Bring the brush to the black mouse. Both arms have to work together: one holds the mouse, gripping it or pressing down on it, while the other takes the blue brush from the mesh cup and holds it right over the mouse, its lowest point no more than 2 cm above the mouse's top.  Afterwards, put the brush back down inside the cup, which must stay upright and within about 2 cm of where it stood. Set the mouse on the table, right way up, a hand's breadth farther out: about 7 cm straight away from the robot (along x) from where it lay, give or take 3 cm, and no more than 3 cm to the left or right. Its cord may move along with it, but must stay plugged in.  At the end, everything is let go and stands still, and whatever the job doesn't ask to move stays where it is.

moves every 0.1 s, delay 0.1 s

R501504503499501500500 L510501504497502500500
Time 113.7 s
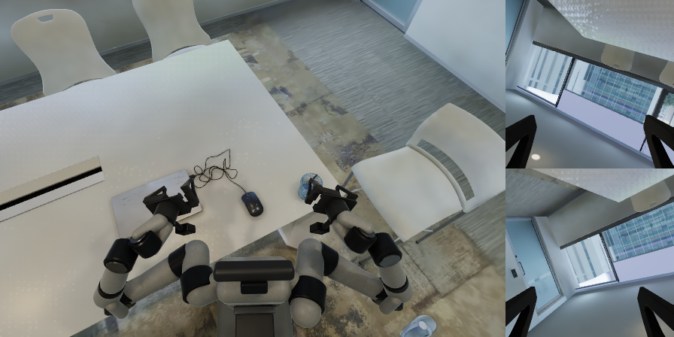C560 R554673340490540591407464506089e604722269 L447670338504537593407536490089e400720266

R500509506497501500500 L519504507494503499500
R502513509495501500487 L529507510491504499500
R501517511494501499487 L535510511490505499500
R501517511495502499494 L535511512490506499500
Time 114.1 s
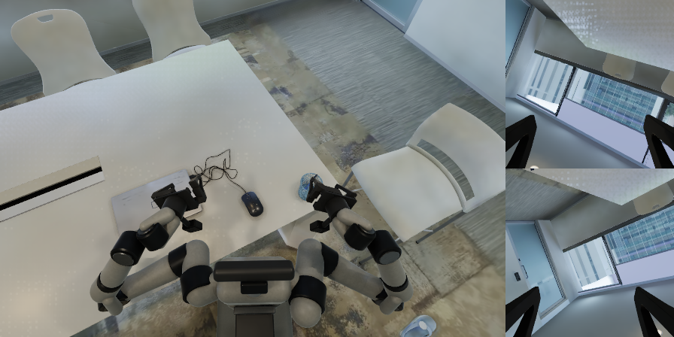C560 R554676342491543590407464508079e604722269 L455671341507544590407536490089e398713269

R501519512494502499488 L533513510489504499500
R502521513493502500488 L533516509488503500500
R501522514493502499493e501494492 L536518509488504501500
R500515509496501499500e501494492 L522512506493502500500
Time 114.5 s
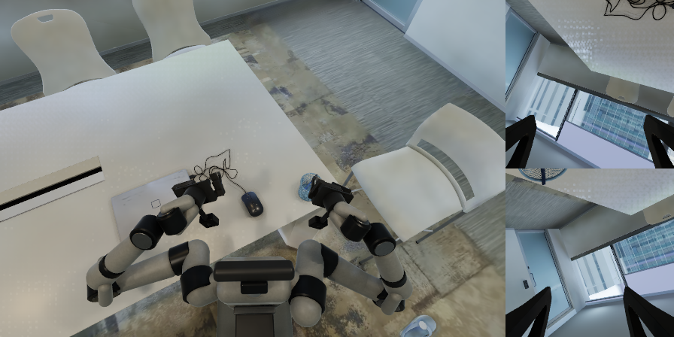C560 R556683347495550586407466515063e605722268 L468675346513556582407536489089e396701274

R500515509495501500487 L520514505493501500500
R503515512494502501487 L525519506490501499500
R503520514493502500494 L532525507488501501500
R501513508496501500500 L520517504492501501500
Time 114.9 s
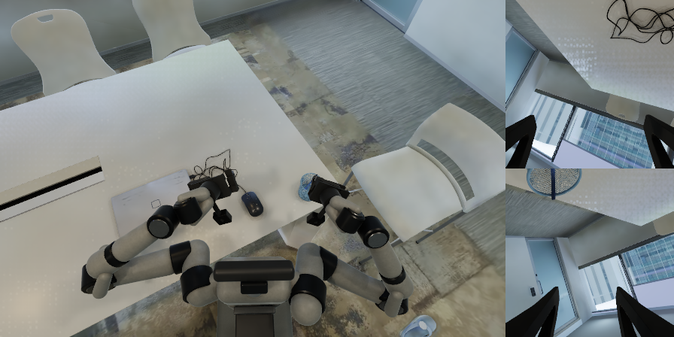C560 R557689351498557582407468520050e605719267 L477681349515565575408536487089e397691278

R501513509496502500488 L518518502493500502500
R501517512494502500488 L522523503491499501500
R501523514492502500493 L528530504488499502500
R499515508495501499500e502492498 L517521502492499501500
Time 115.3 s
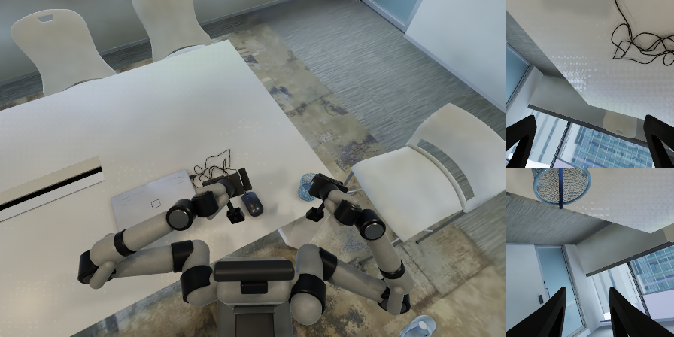C560 R558695356501562578408470525037e606718268 L486688350513573567407533482089e400681283

R500515508496501499487e501492499 L514521501493499502500e509487514
R501517512495501500487 L518526502492497502500e513485518
R503522515493502501494 L522535502489497503500
R501512509496501501500 L514523500492498501500
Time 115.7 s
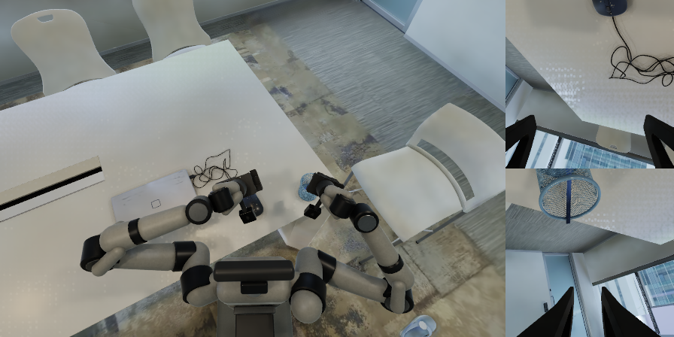C560 R558702360504568573408474530024e607715269 L493697352509580559407528477089e404673290

R501512509496502501500 L511521499493498501500
R502515512494502500500 L513528500492496502500
R503521514493502500500 L516537499490496504500
R502512509496502500500 L510525498493497503500
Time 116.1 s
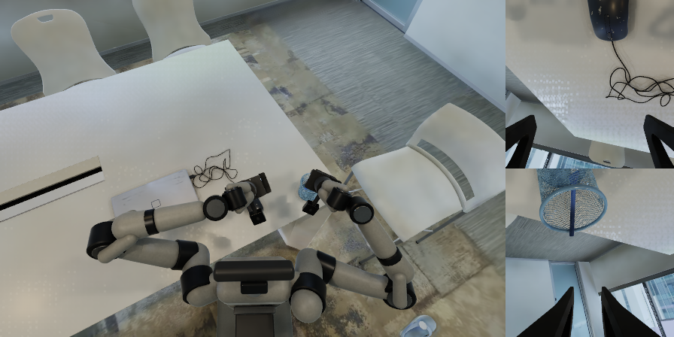C560 R559708364506573568409476534024e608713271 L499707352505585552407523471089e410666296

R502512508496502500500 L507525498494496503500
R503515511495502500500 L508530498493495503500
R503520514493502500500 L510539495491495505500e525493525
R501512508496501500500 L505526497494496504500
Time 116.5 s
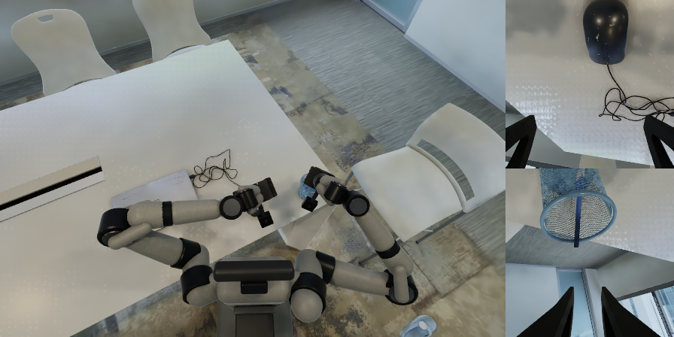C560 R560714368509577563410479538024e608710274 L503718351498589545408515464089e418661302

R501509506497501500500 L503522496496497503500
R501509507497501500500 L503522495497496503500
R502510507497502501500 L503525494496496504500
R501508506498501501500 L502521494496497504500
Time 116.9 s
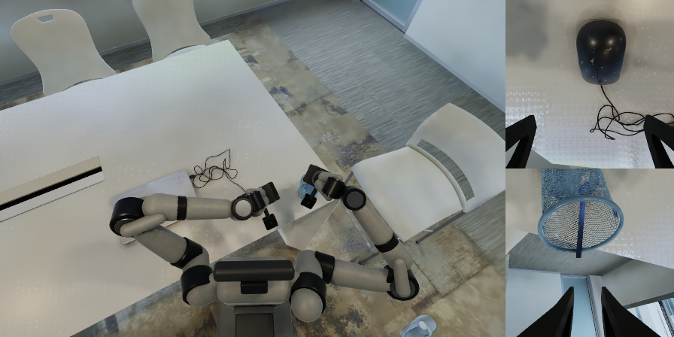C560 R561718371510580559410482541024e609708277 L505727350491591540409509459089e424659309

R501506505498501501500 L501517496497498503500
R500504503 L501511498498498501500
R500504503 L501508498498498500500
R501504503499500500500 L500508498498498500500
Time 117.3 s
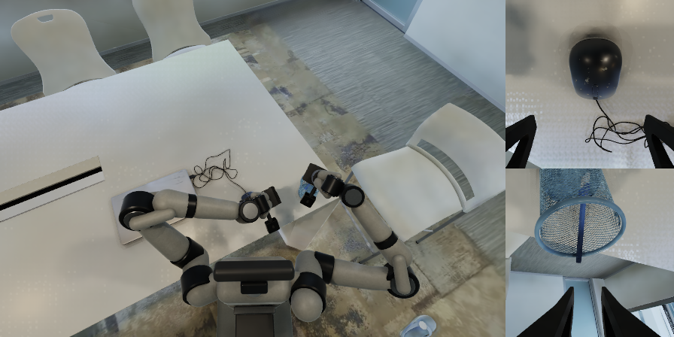C560 R561719372511582557411483542024e609707278 L505732349486592537410504457089e429658312

R500504503498500500500 L500509498498498501500
R500503503 L500509498498498501500
R500504503499501501500 L500509498498498501500e503506507
R501504503 L499509498498498501500e502507507
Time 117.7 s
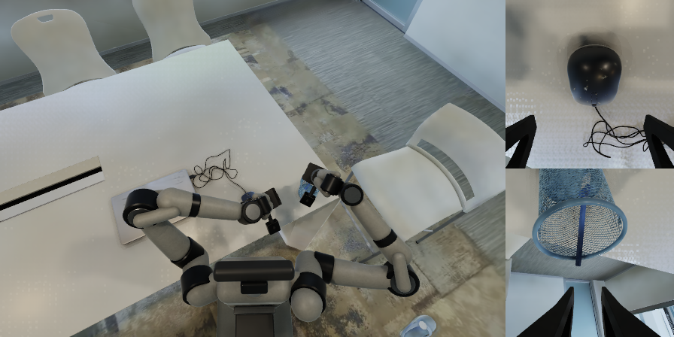C560 R561721373511582556411484542024e609707279 L506735348484592536410502456089e431658314

R501503502 L499506498
R500502501 L500502499
hold
hold
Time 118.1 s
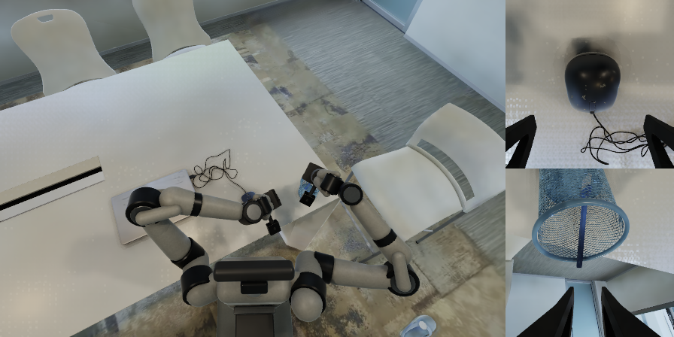C560 R561721373512583555411484543024e609707279 L506737348483592534411500455089e432660315

hold
hold
hold
hold
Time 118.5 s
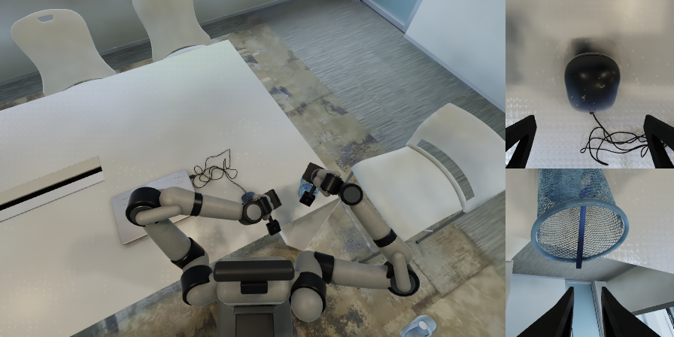C560 R561722374511583555411483543024e609707279 L505737348483593534411500454089e432660315

hold
R498507501497499499500 L498504503
R496514501495499498500 L496509505500499500500
R496519501495498497500 L494517507499498500500
R497521501496499498500 L493522508499498500500
R499522501 L493524506
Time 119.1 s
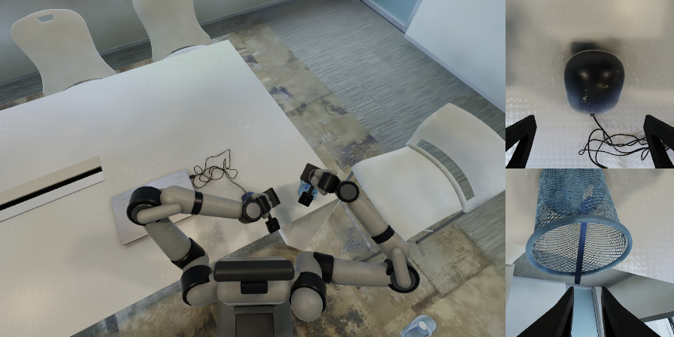C560 R561727374513585551411487543024e609706281 L504740350483593534412501453089e431662317

R500520502 L495521504e498516510
R500514501 L497514502e496516508
R498511500 L496513499
R498508500 L496512501
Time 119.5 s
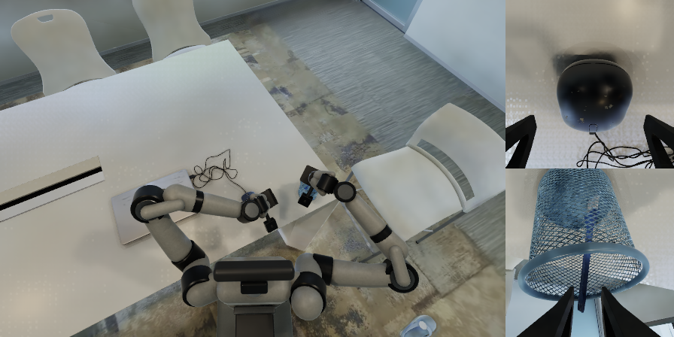C560 R562733376513586550411488544024e609707281 L503747352483593534412501452089e431666320

R498509499 L496513501
R498507499 L497512500
R497505499 L498508500e498510504
R498505499 L498508501e497511504
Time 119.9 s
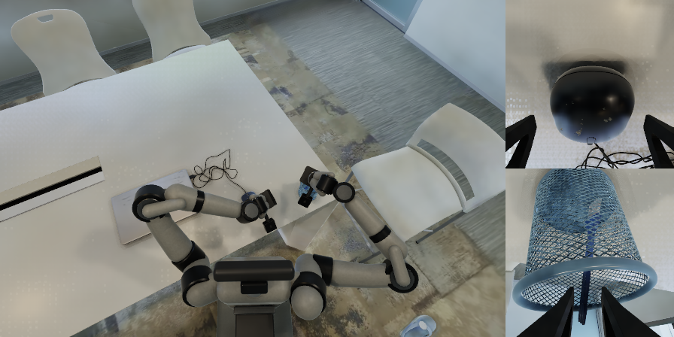C560 R562735377513586550411488544024e609707281 L502750353483593534412501452089e431668321

R499507500 L498509499
R499509500 L498507501
R498507500 L498507501
R498504500 L497506500
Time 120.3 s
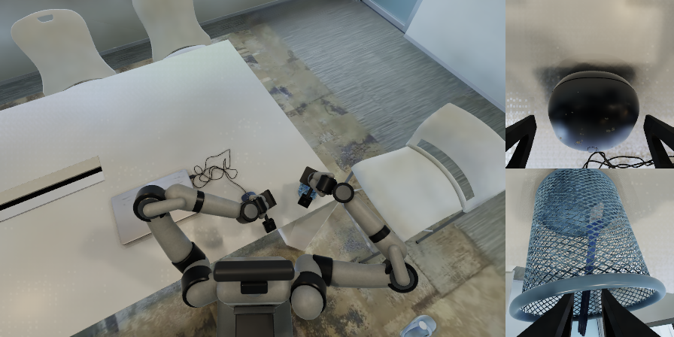C560 R562737377513586550411488544024e609708281 L502752354483593534412501452089e430670322

R498502499 L499504499
R498501499 L499503499
R498501499 L499503499
R498501499 L499503499
R499501498 L499503499
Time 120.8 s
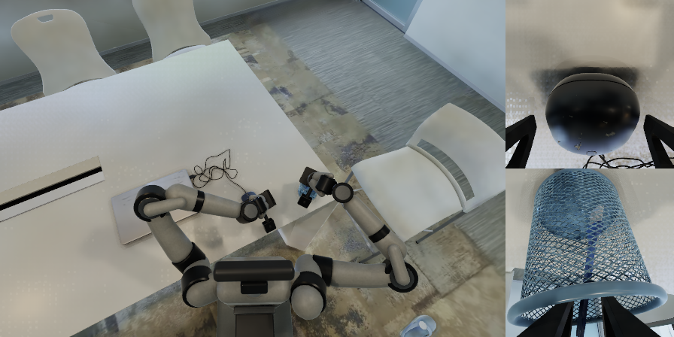C560 R562738377513586550411488544024e609708282 L502752354482593533412501452089e430671323

R499501498 L498503499
R499501499 L499502499
R499500499
hold
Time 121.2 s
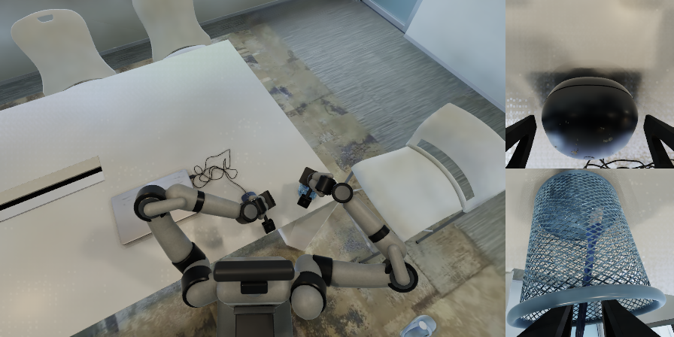C560 R562738377513586549411488543024e609708282 L502753354482593533412500452089e430671323

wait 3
R500500500500500500476 L500500500500500500464
R500500500500500499476 L500500500500500500464
R500499500500500500489 L500500500500500500479
L500500500500500500492
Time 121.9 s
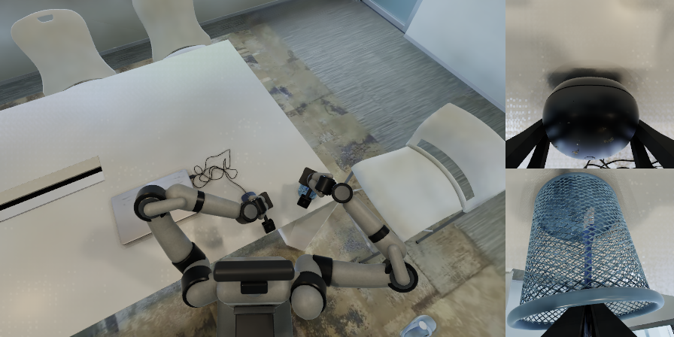C560 R562739377513586549411488543004e609708282 L502753354482593533412500452062e430671323

L500500500500500500492
L500500500500500500492
R500491501 L500498500
R500483501 L500497500
R500473501 L500496500
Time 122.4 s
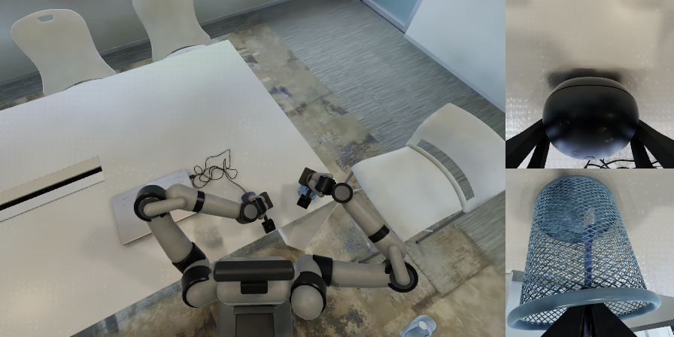C560 R561738377512586549411488543004e609707282 L502753354482593533412500452062e430671323

R502466503501499499496 L500494500
R501468503501493499496 L500493501
R499471503501487500496 L500491500
R498473503501486501496 L500491500
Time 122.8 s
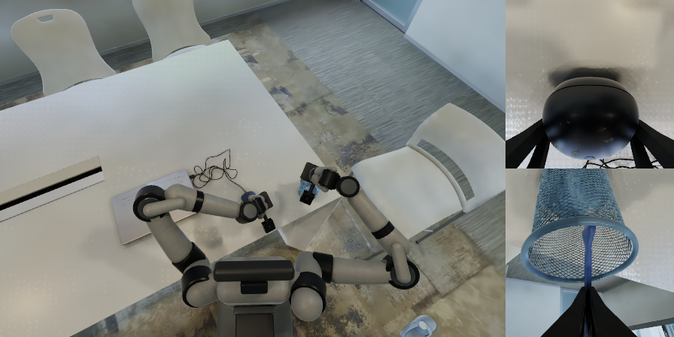C560 R561727377510586550408489537004e609704284 L501753354483593533412501452062e430671322

R498476504501487501496 L501492500
R498481503501490500496 L501493500e497503499
R498484502500492500496 L501493500e497503499
R498486502500493501496 L502494501
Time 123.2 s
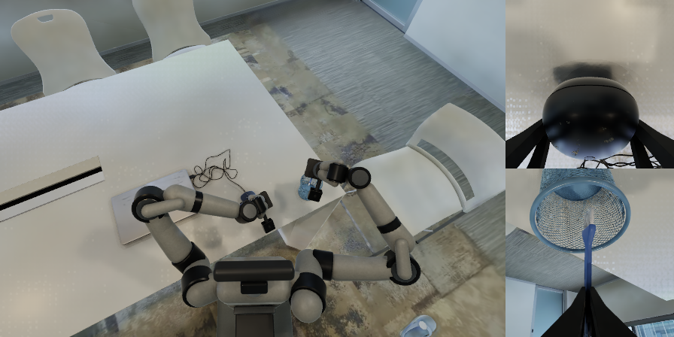C560 R561719377502586551403490521004e608701286 L501751353482593533412500452062e429670322

R499488502500494501496 L502494501
R499490501500495501496 L502494501
R499491502500495501496 L501494501
R499493502501497501496 L501495501
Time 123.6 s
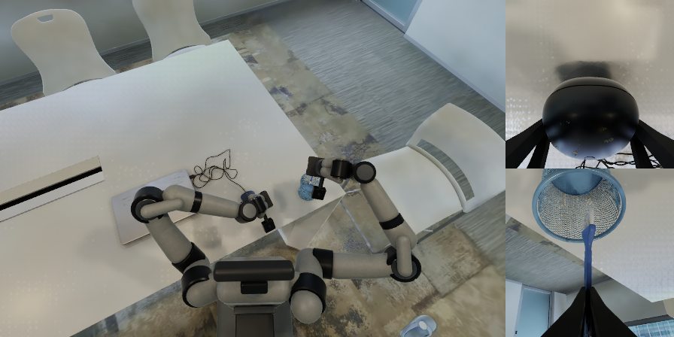C560 R560715378497586551401489513004e608698288 L501750353482593533412500452062e429671321

R499493501501497500496 L501495501
R499492501500496500496 L502494501
R499490502500496501496 L502494501
R500494502 L501495501
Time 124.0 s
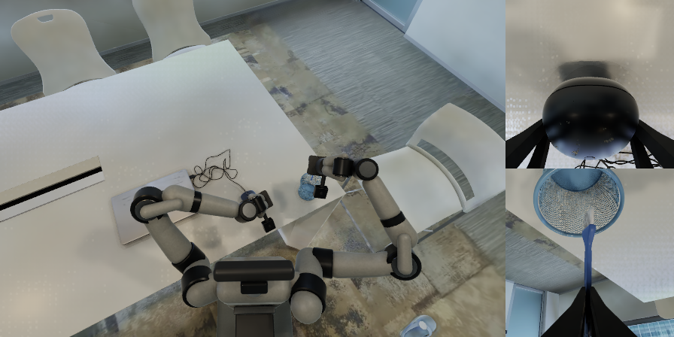C560 R560713378495586551401489508004e608697289 L501750353482593533412500452062e429671321

R500497501 L500496500
L501497501
R500498501 L501497500
R500498500 L500498500
R500498500 L500498500
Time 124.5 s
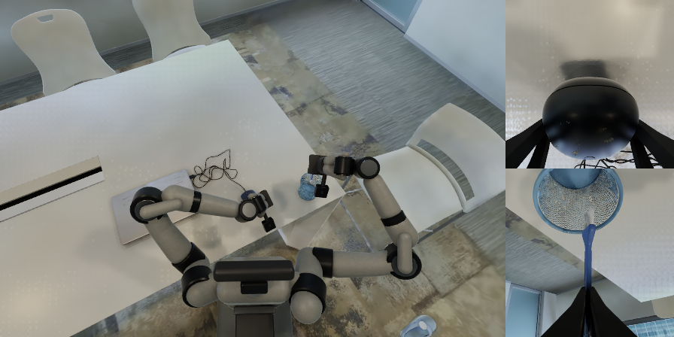C560 R560712378494586550401489507004e608696289 L501749354482593533412501452062e428671321

hold
hold
hold
hold
R493499500502497501496 L500499502500503500490
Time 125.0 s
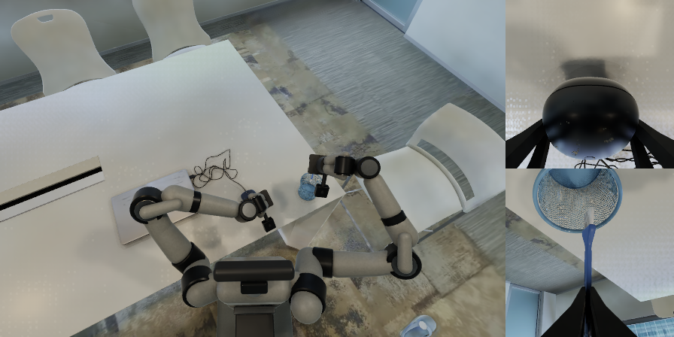C560 R560712378493586551401489507004e608696289 L502749354482593533412501452062e428671321

R487499500503494502496 L500499504500506500490
R477500499505489502496 L498500508501511500490
R469500498507485503496 L497501511501515500490
R463504496507483503496 L497500511501517500490
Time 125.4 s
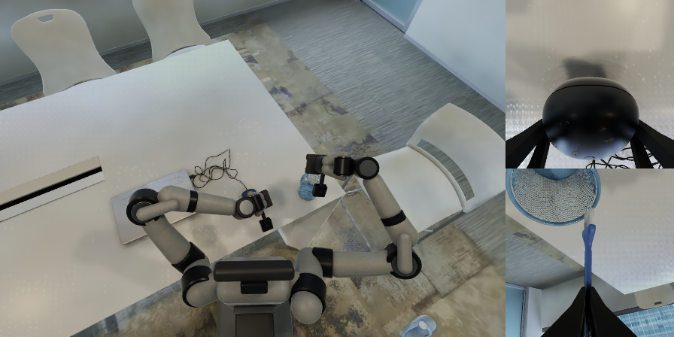C560 R553710379483582555402483495004e608696289 L501748355486593534407500463062e426671319

R464506496507484503496 L498500510501518499490
R465507496507483503496 L498500510501518499490e484511493
R468507496507483504496 L497500511501517500490e485512494
R469507497507483504496 L497502511500517499490
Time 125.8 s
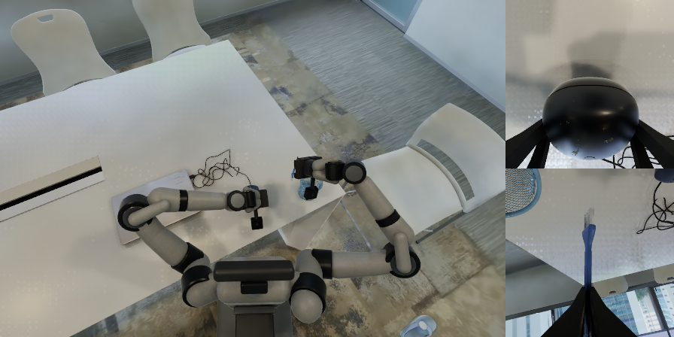C560 R539710377464574557407479469004e607696290 L500748359495592538401499490062e420672316

R469508496507483503496 L498502510500517499490
R468508496507484504496 L498501510500517499490
R468508496507484504496e500494504 L499500511500517499490
R468508496508483504496e500492505 L498500511500516499490
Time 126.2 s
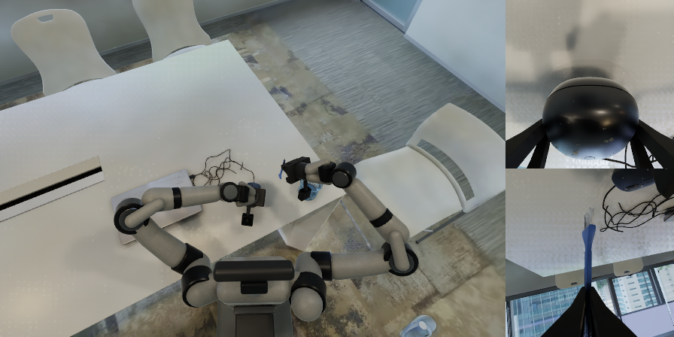C560 R527712376446565553419477446004e606696292 L500748362505593537401499516062e417674314

R469503496509483504496 L498501510500516499490
R470501497510483504496 L498501508500512500490
R470510496508483503496 L499501506500508500490
R480512495503490502496 L500503502500504500490
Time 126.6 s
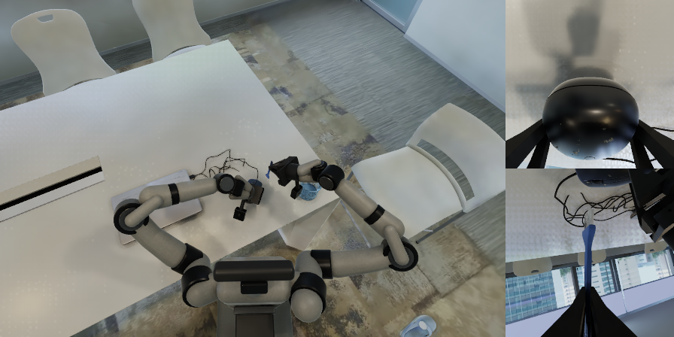C560 R515712376430554547436481426004e606694294 L499747366513592536406499535062e416675314

R484512496501494501496 L499504500
R484511497502495501496 L499504500
R483513497502494501496 L500504499
R486512497501495500496e498493506 L500504499
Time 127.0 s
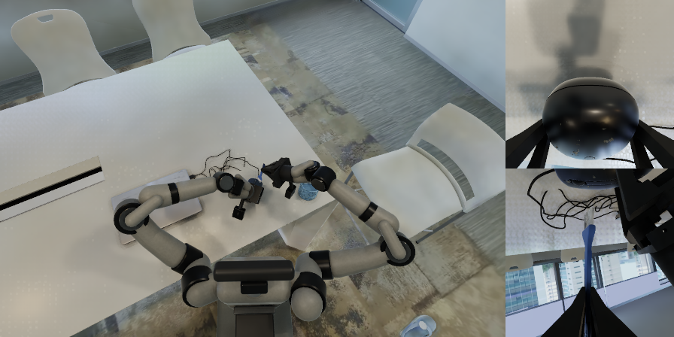C560 R509715375424550542443482420004e605694298 L499747366514592536407499537062e416675315

R489510497501497500496e499492505 L500503499
R490505496502497500496 L500502500
R491502498503497500496
R493506498
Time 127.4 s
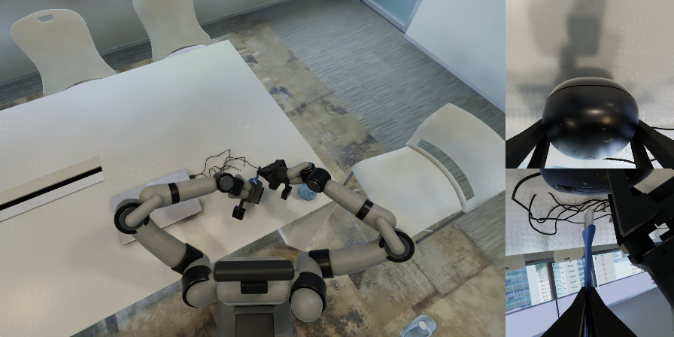C560 R505718375422549539447482417004e604692300 L499748366513592536407499537062e417675315

R493507498501498500496
R493508497
R493509497
R495507497
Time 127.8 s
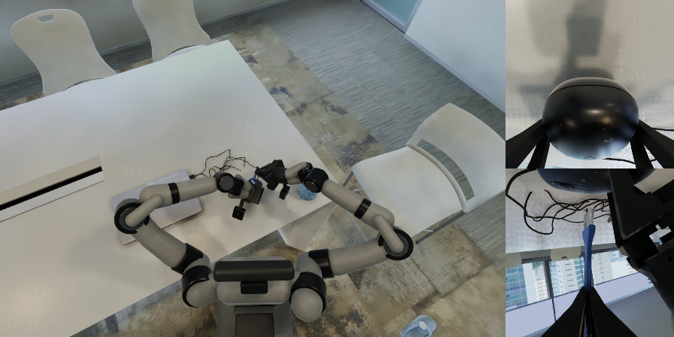C560 R503719375422549539448483416004e603691301 L499748366514592536407499537062e417675315

R497504498
R498504498
R498504498
R498504498
R498504498
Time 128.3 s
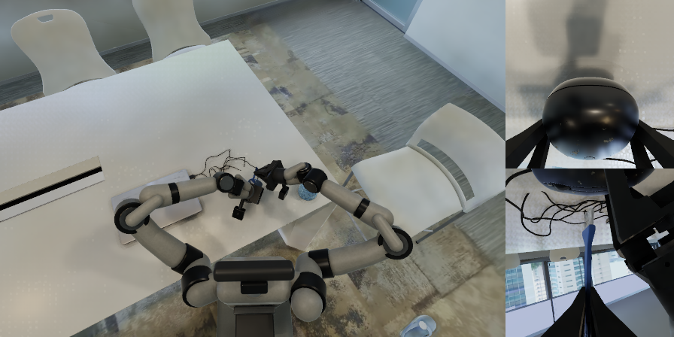C560 R502719374421549538448483416004e603691301 L499748366513592536407499537062e417675315

R499503498
hold
hold
hold
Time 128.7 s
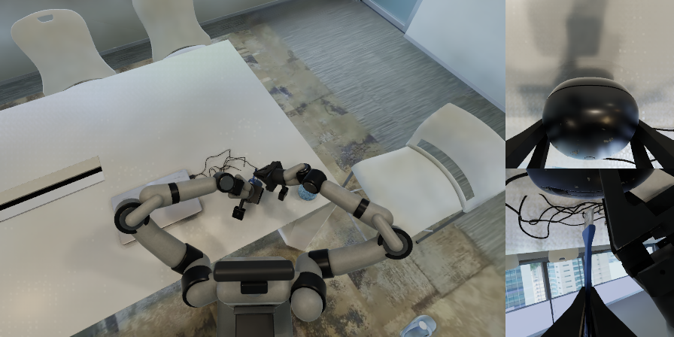C560 R502720374421549538449483416004e603692301 L499748366514592536407499537062e417675315

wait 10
R508494500499501500496
R516488500498503499496
R527483501496507497496
R532479503496511496496
R522483504498508498496
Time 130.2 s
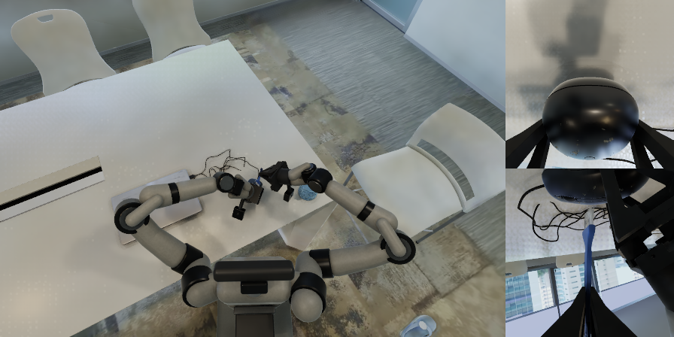C560 R509719373426554540443481420004e605692298 L499748366514592536407499537062e417675315

R522485504497510498496 L500500501500497500490
R528489503494514496496 L500501501500493500490
R534487504494516495496 L501501502499487500490
R535487505494516495496 L502502501499483500490
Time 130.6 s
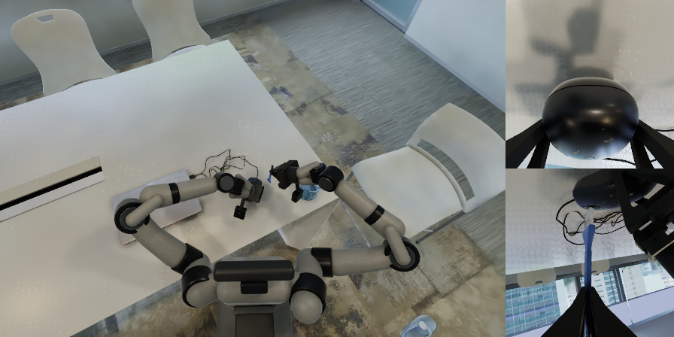C560 R519716374437562547429479432004e606693293 L499748367512592537405500530062e417675315

R534489504493515495496 L502502502500482500490
R534490505493516495496 L503502500499482500490
R534491504493516495496 L502502501499481500490
R534491503493515495496 L503502501499481501490
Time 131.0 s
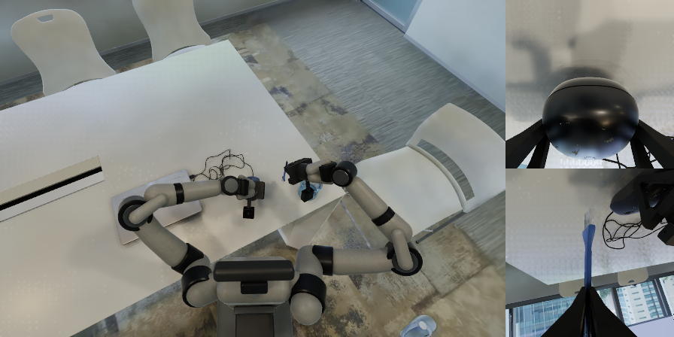C560 R531714376452571552416480450004e607693291 L499748369503592539400501507062e419674317

R536492503493515495496 L503502500499482501490
R536493503493515495496 L503502500499483500490
R523494502496509498496 L502501500500489500490
R519494502497507498496 L502500501500490500490
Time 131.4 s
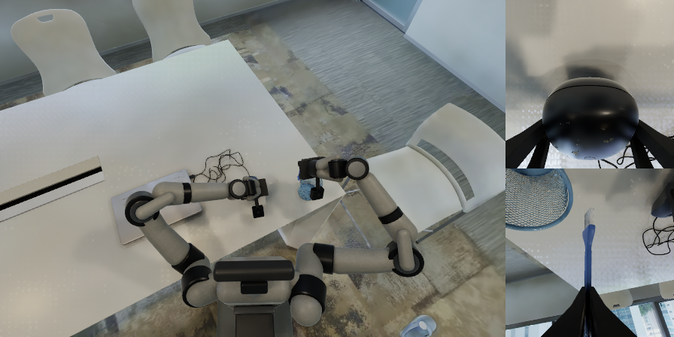C560 R547713377473581552405484474004e608693290 L500750370493592538402501479062e423674320

R522496501496508497496 L501500500499488500490
R523495502497509498496 L501500500499488500490
R513494501499505500496 L501500500499493500490
R510496501499504500496 L502500500499494500490
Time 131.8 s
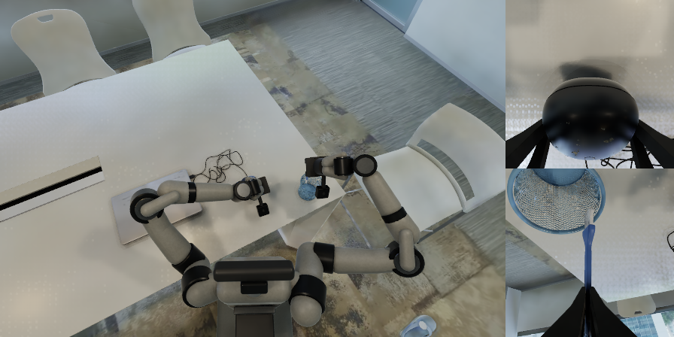C560 R554713378481584551402487485004e608693290 L501750370487592536406501465062e426674322

R511496501498504499496 L501499500499492500490
R511496501498504499496 L502499499500493500490
R506495501 L501500499500494500490
R501495500 L501500499499494500490
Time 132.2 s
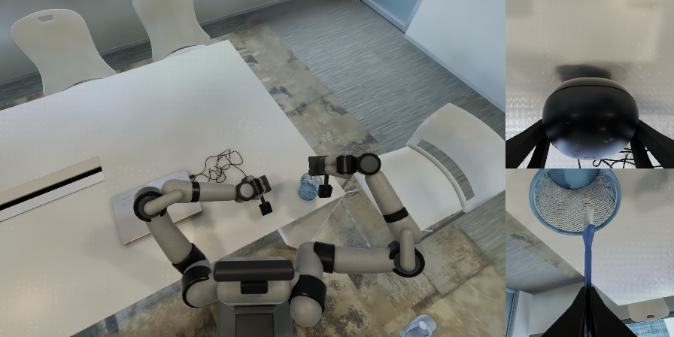C560 R558713378486586549401489491004e608693290 L501751371484592535410501457062e428674324

R500495500 L501502499499496500490
R500496500 L502504500
R501496500 L502506500
R501496500 L501504500
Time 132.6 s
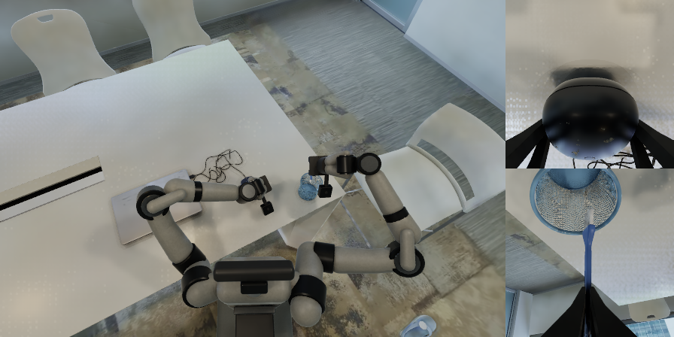C560 R558713378486586549401489491004e608693290 L501752371482592534411500454062e430675325

R501497500 L501503502
L500503502
L500502502
hold
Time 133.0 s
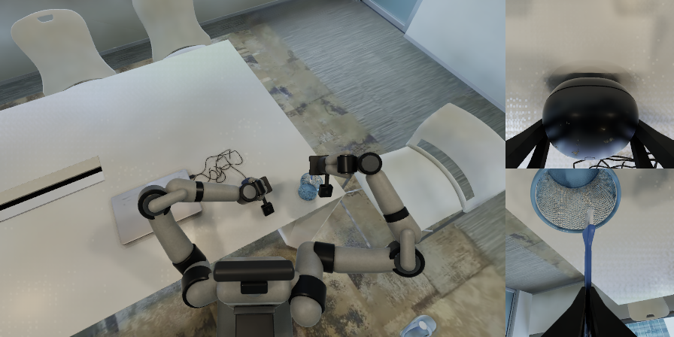C560 R558712378486586549401489491004e608693290 L501753371483593534412500453062e430675325

hold
hold
R500511499 L500501500500500500529
R499521498 L500501500500500500529
R498533496 L500500500500500500521
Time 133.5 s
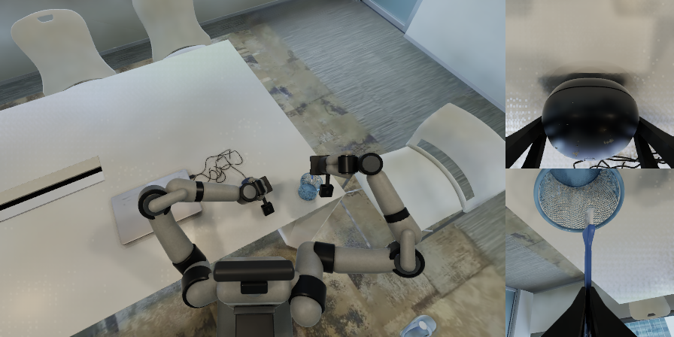C560 R559713378486585550401489491004e608694289 L501754371483593534412500453078e430675325

R496539495
R497530496
R497526497 L501493498
R497526499 L502487496
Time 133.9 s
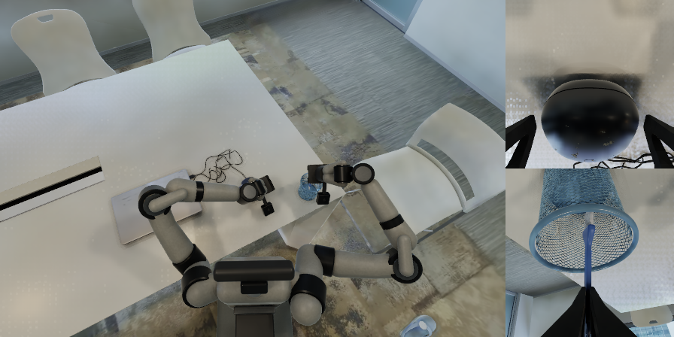C560 R559726377486586549401489491004e609700287 L501754371483593534412500453089e430675325

R496526499 L504476493
R496523499 L504467490
R497517500 L504464491
R497516499 L504465491
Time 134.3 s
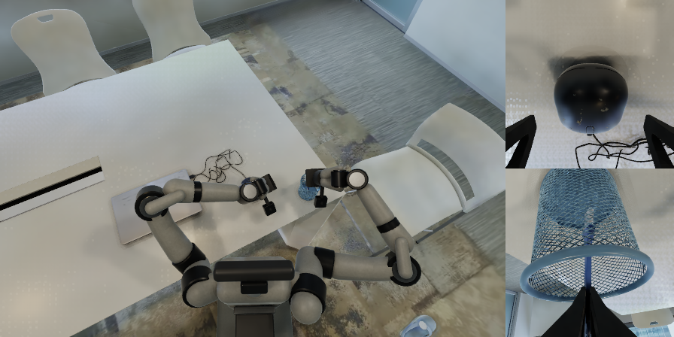C560 R559734377486585550401489491004e609703285 L503745368483592534412501453089e430672323

R497513499 L503473493
R497510499 L503480494
R497506499500500501514 L501490496e501491496
R497505498500500501513 L500495497e502492497
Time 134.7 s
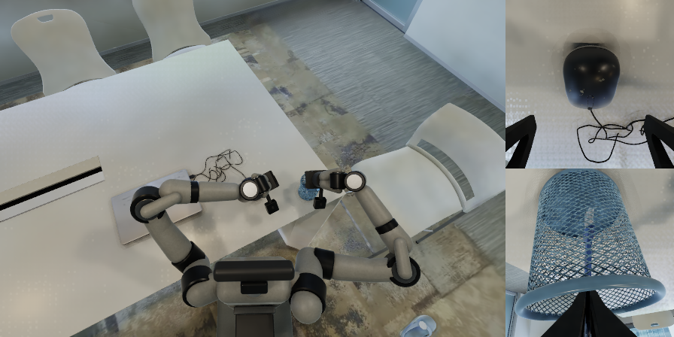C560 R559737378486585550401489492005e610704285 L504736366483592534412501453089e429669321

R497504498500500501511 L500497498
R497503499
R497502499
R497503499
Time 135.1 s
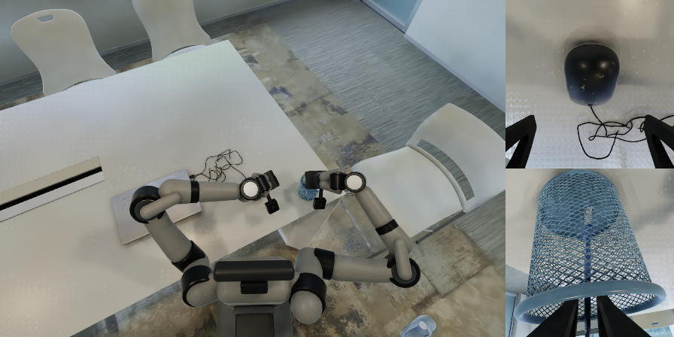C560 R559738377486585550401488492016e610705284 L504735366483592534412501453089e430667320

R498502499
R499491498
R499481496
R501468496
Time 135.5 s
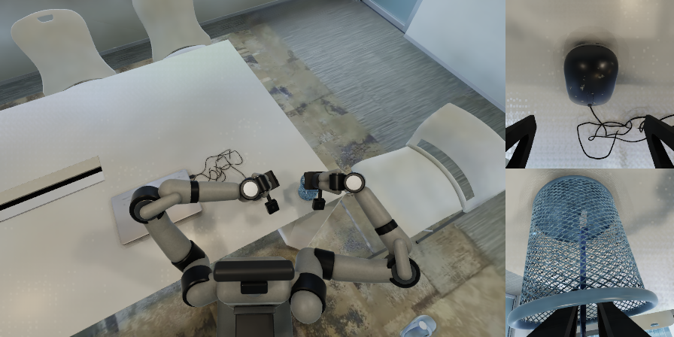C560 R558737376485586549401487492016e610705284 L504735366483592534412501453089e429667320

R502461496
R504470499
R503476497502500499540
R502478494501500499540
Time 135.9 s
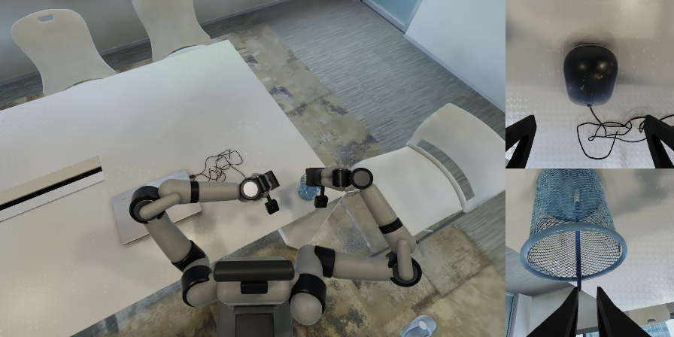C560 R557727374485586549401487491023e609702285 L504735366483592534412501453089e429667320

R502476495501500500529
R503479497501500500510
R503484498
R502486498501501500531
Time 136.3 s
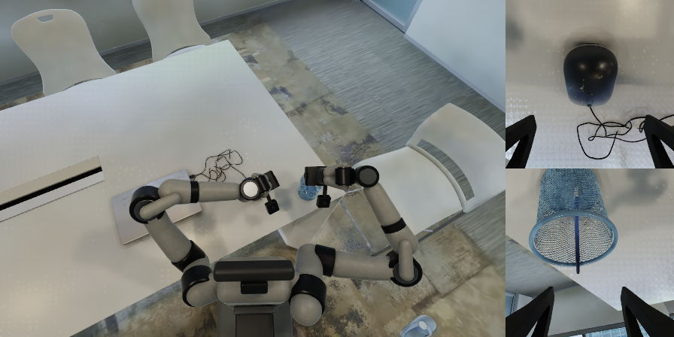C560 R558720372485586549401487491059e609701285 L504735366483592534412501453089e429667320

R502488498501501500531
R502489498501500500518
R502489498
R502489498
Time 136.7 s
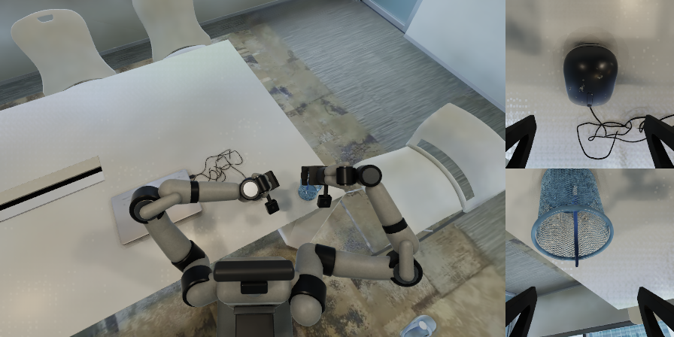C560 R558717370485586548401487491088e609701285 L504735366483592534412501453089e429667320

R502488499
R503490499
R503493500
R502495500
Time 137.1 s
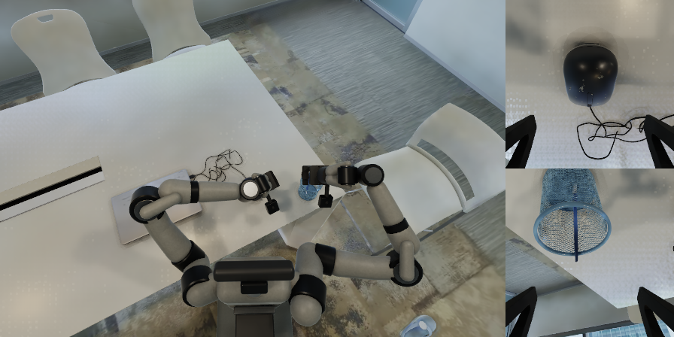C560 R558715370485586548401487491088e609700285 L504735366483592534412501453089e429667320

R502495501
R502496501
R502496501
R501497500
R501498500
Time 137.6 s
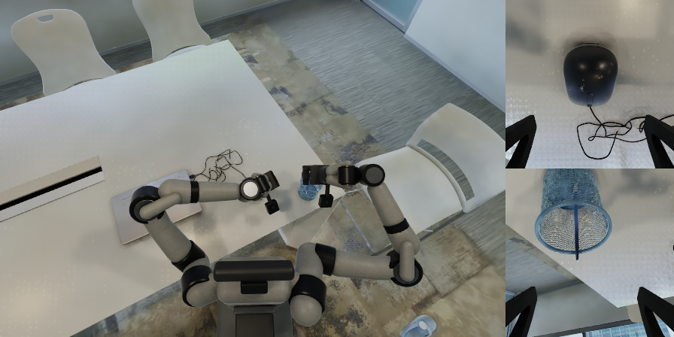C560 R558714370485586549401487491088e609700285 L504735366483592534412501453089e429667320

hold
hold
hold
hold
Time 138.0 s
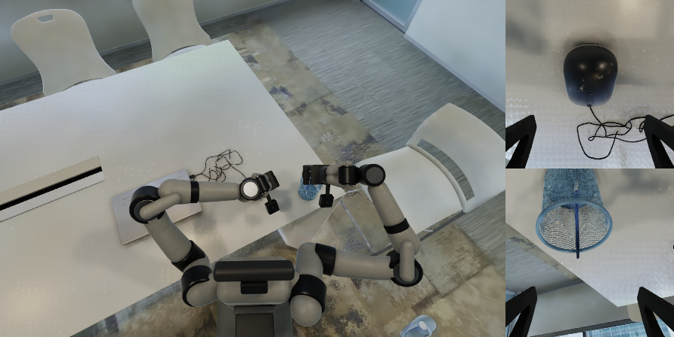C560 R558714370485586549401488491088e609700285 L504735366483592534412501453089e429667320

hold
hold
hold
hold
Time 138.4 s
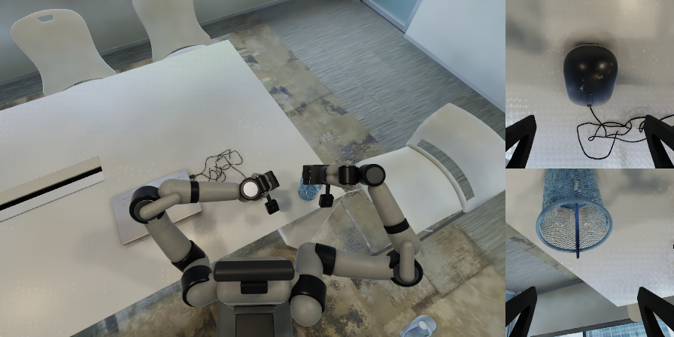C560 R558714370485586549401487491088e609700285 L504735366483592534412501453089e429667320

hold
hold
hold
hold
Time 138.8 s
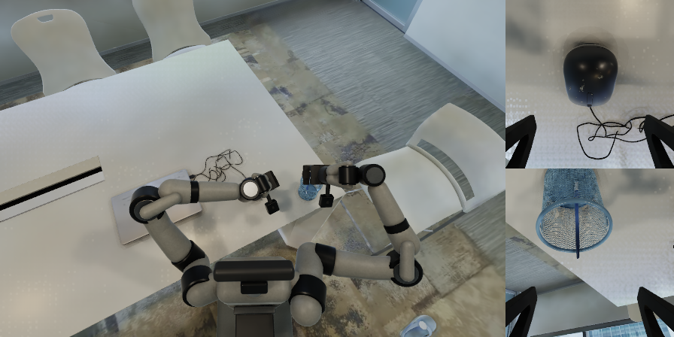C560 R558714370485586549401488491088e609700285 L504735366483592534412501453089e429667320

done
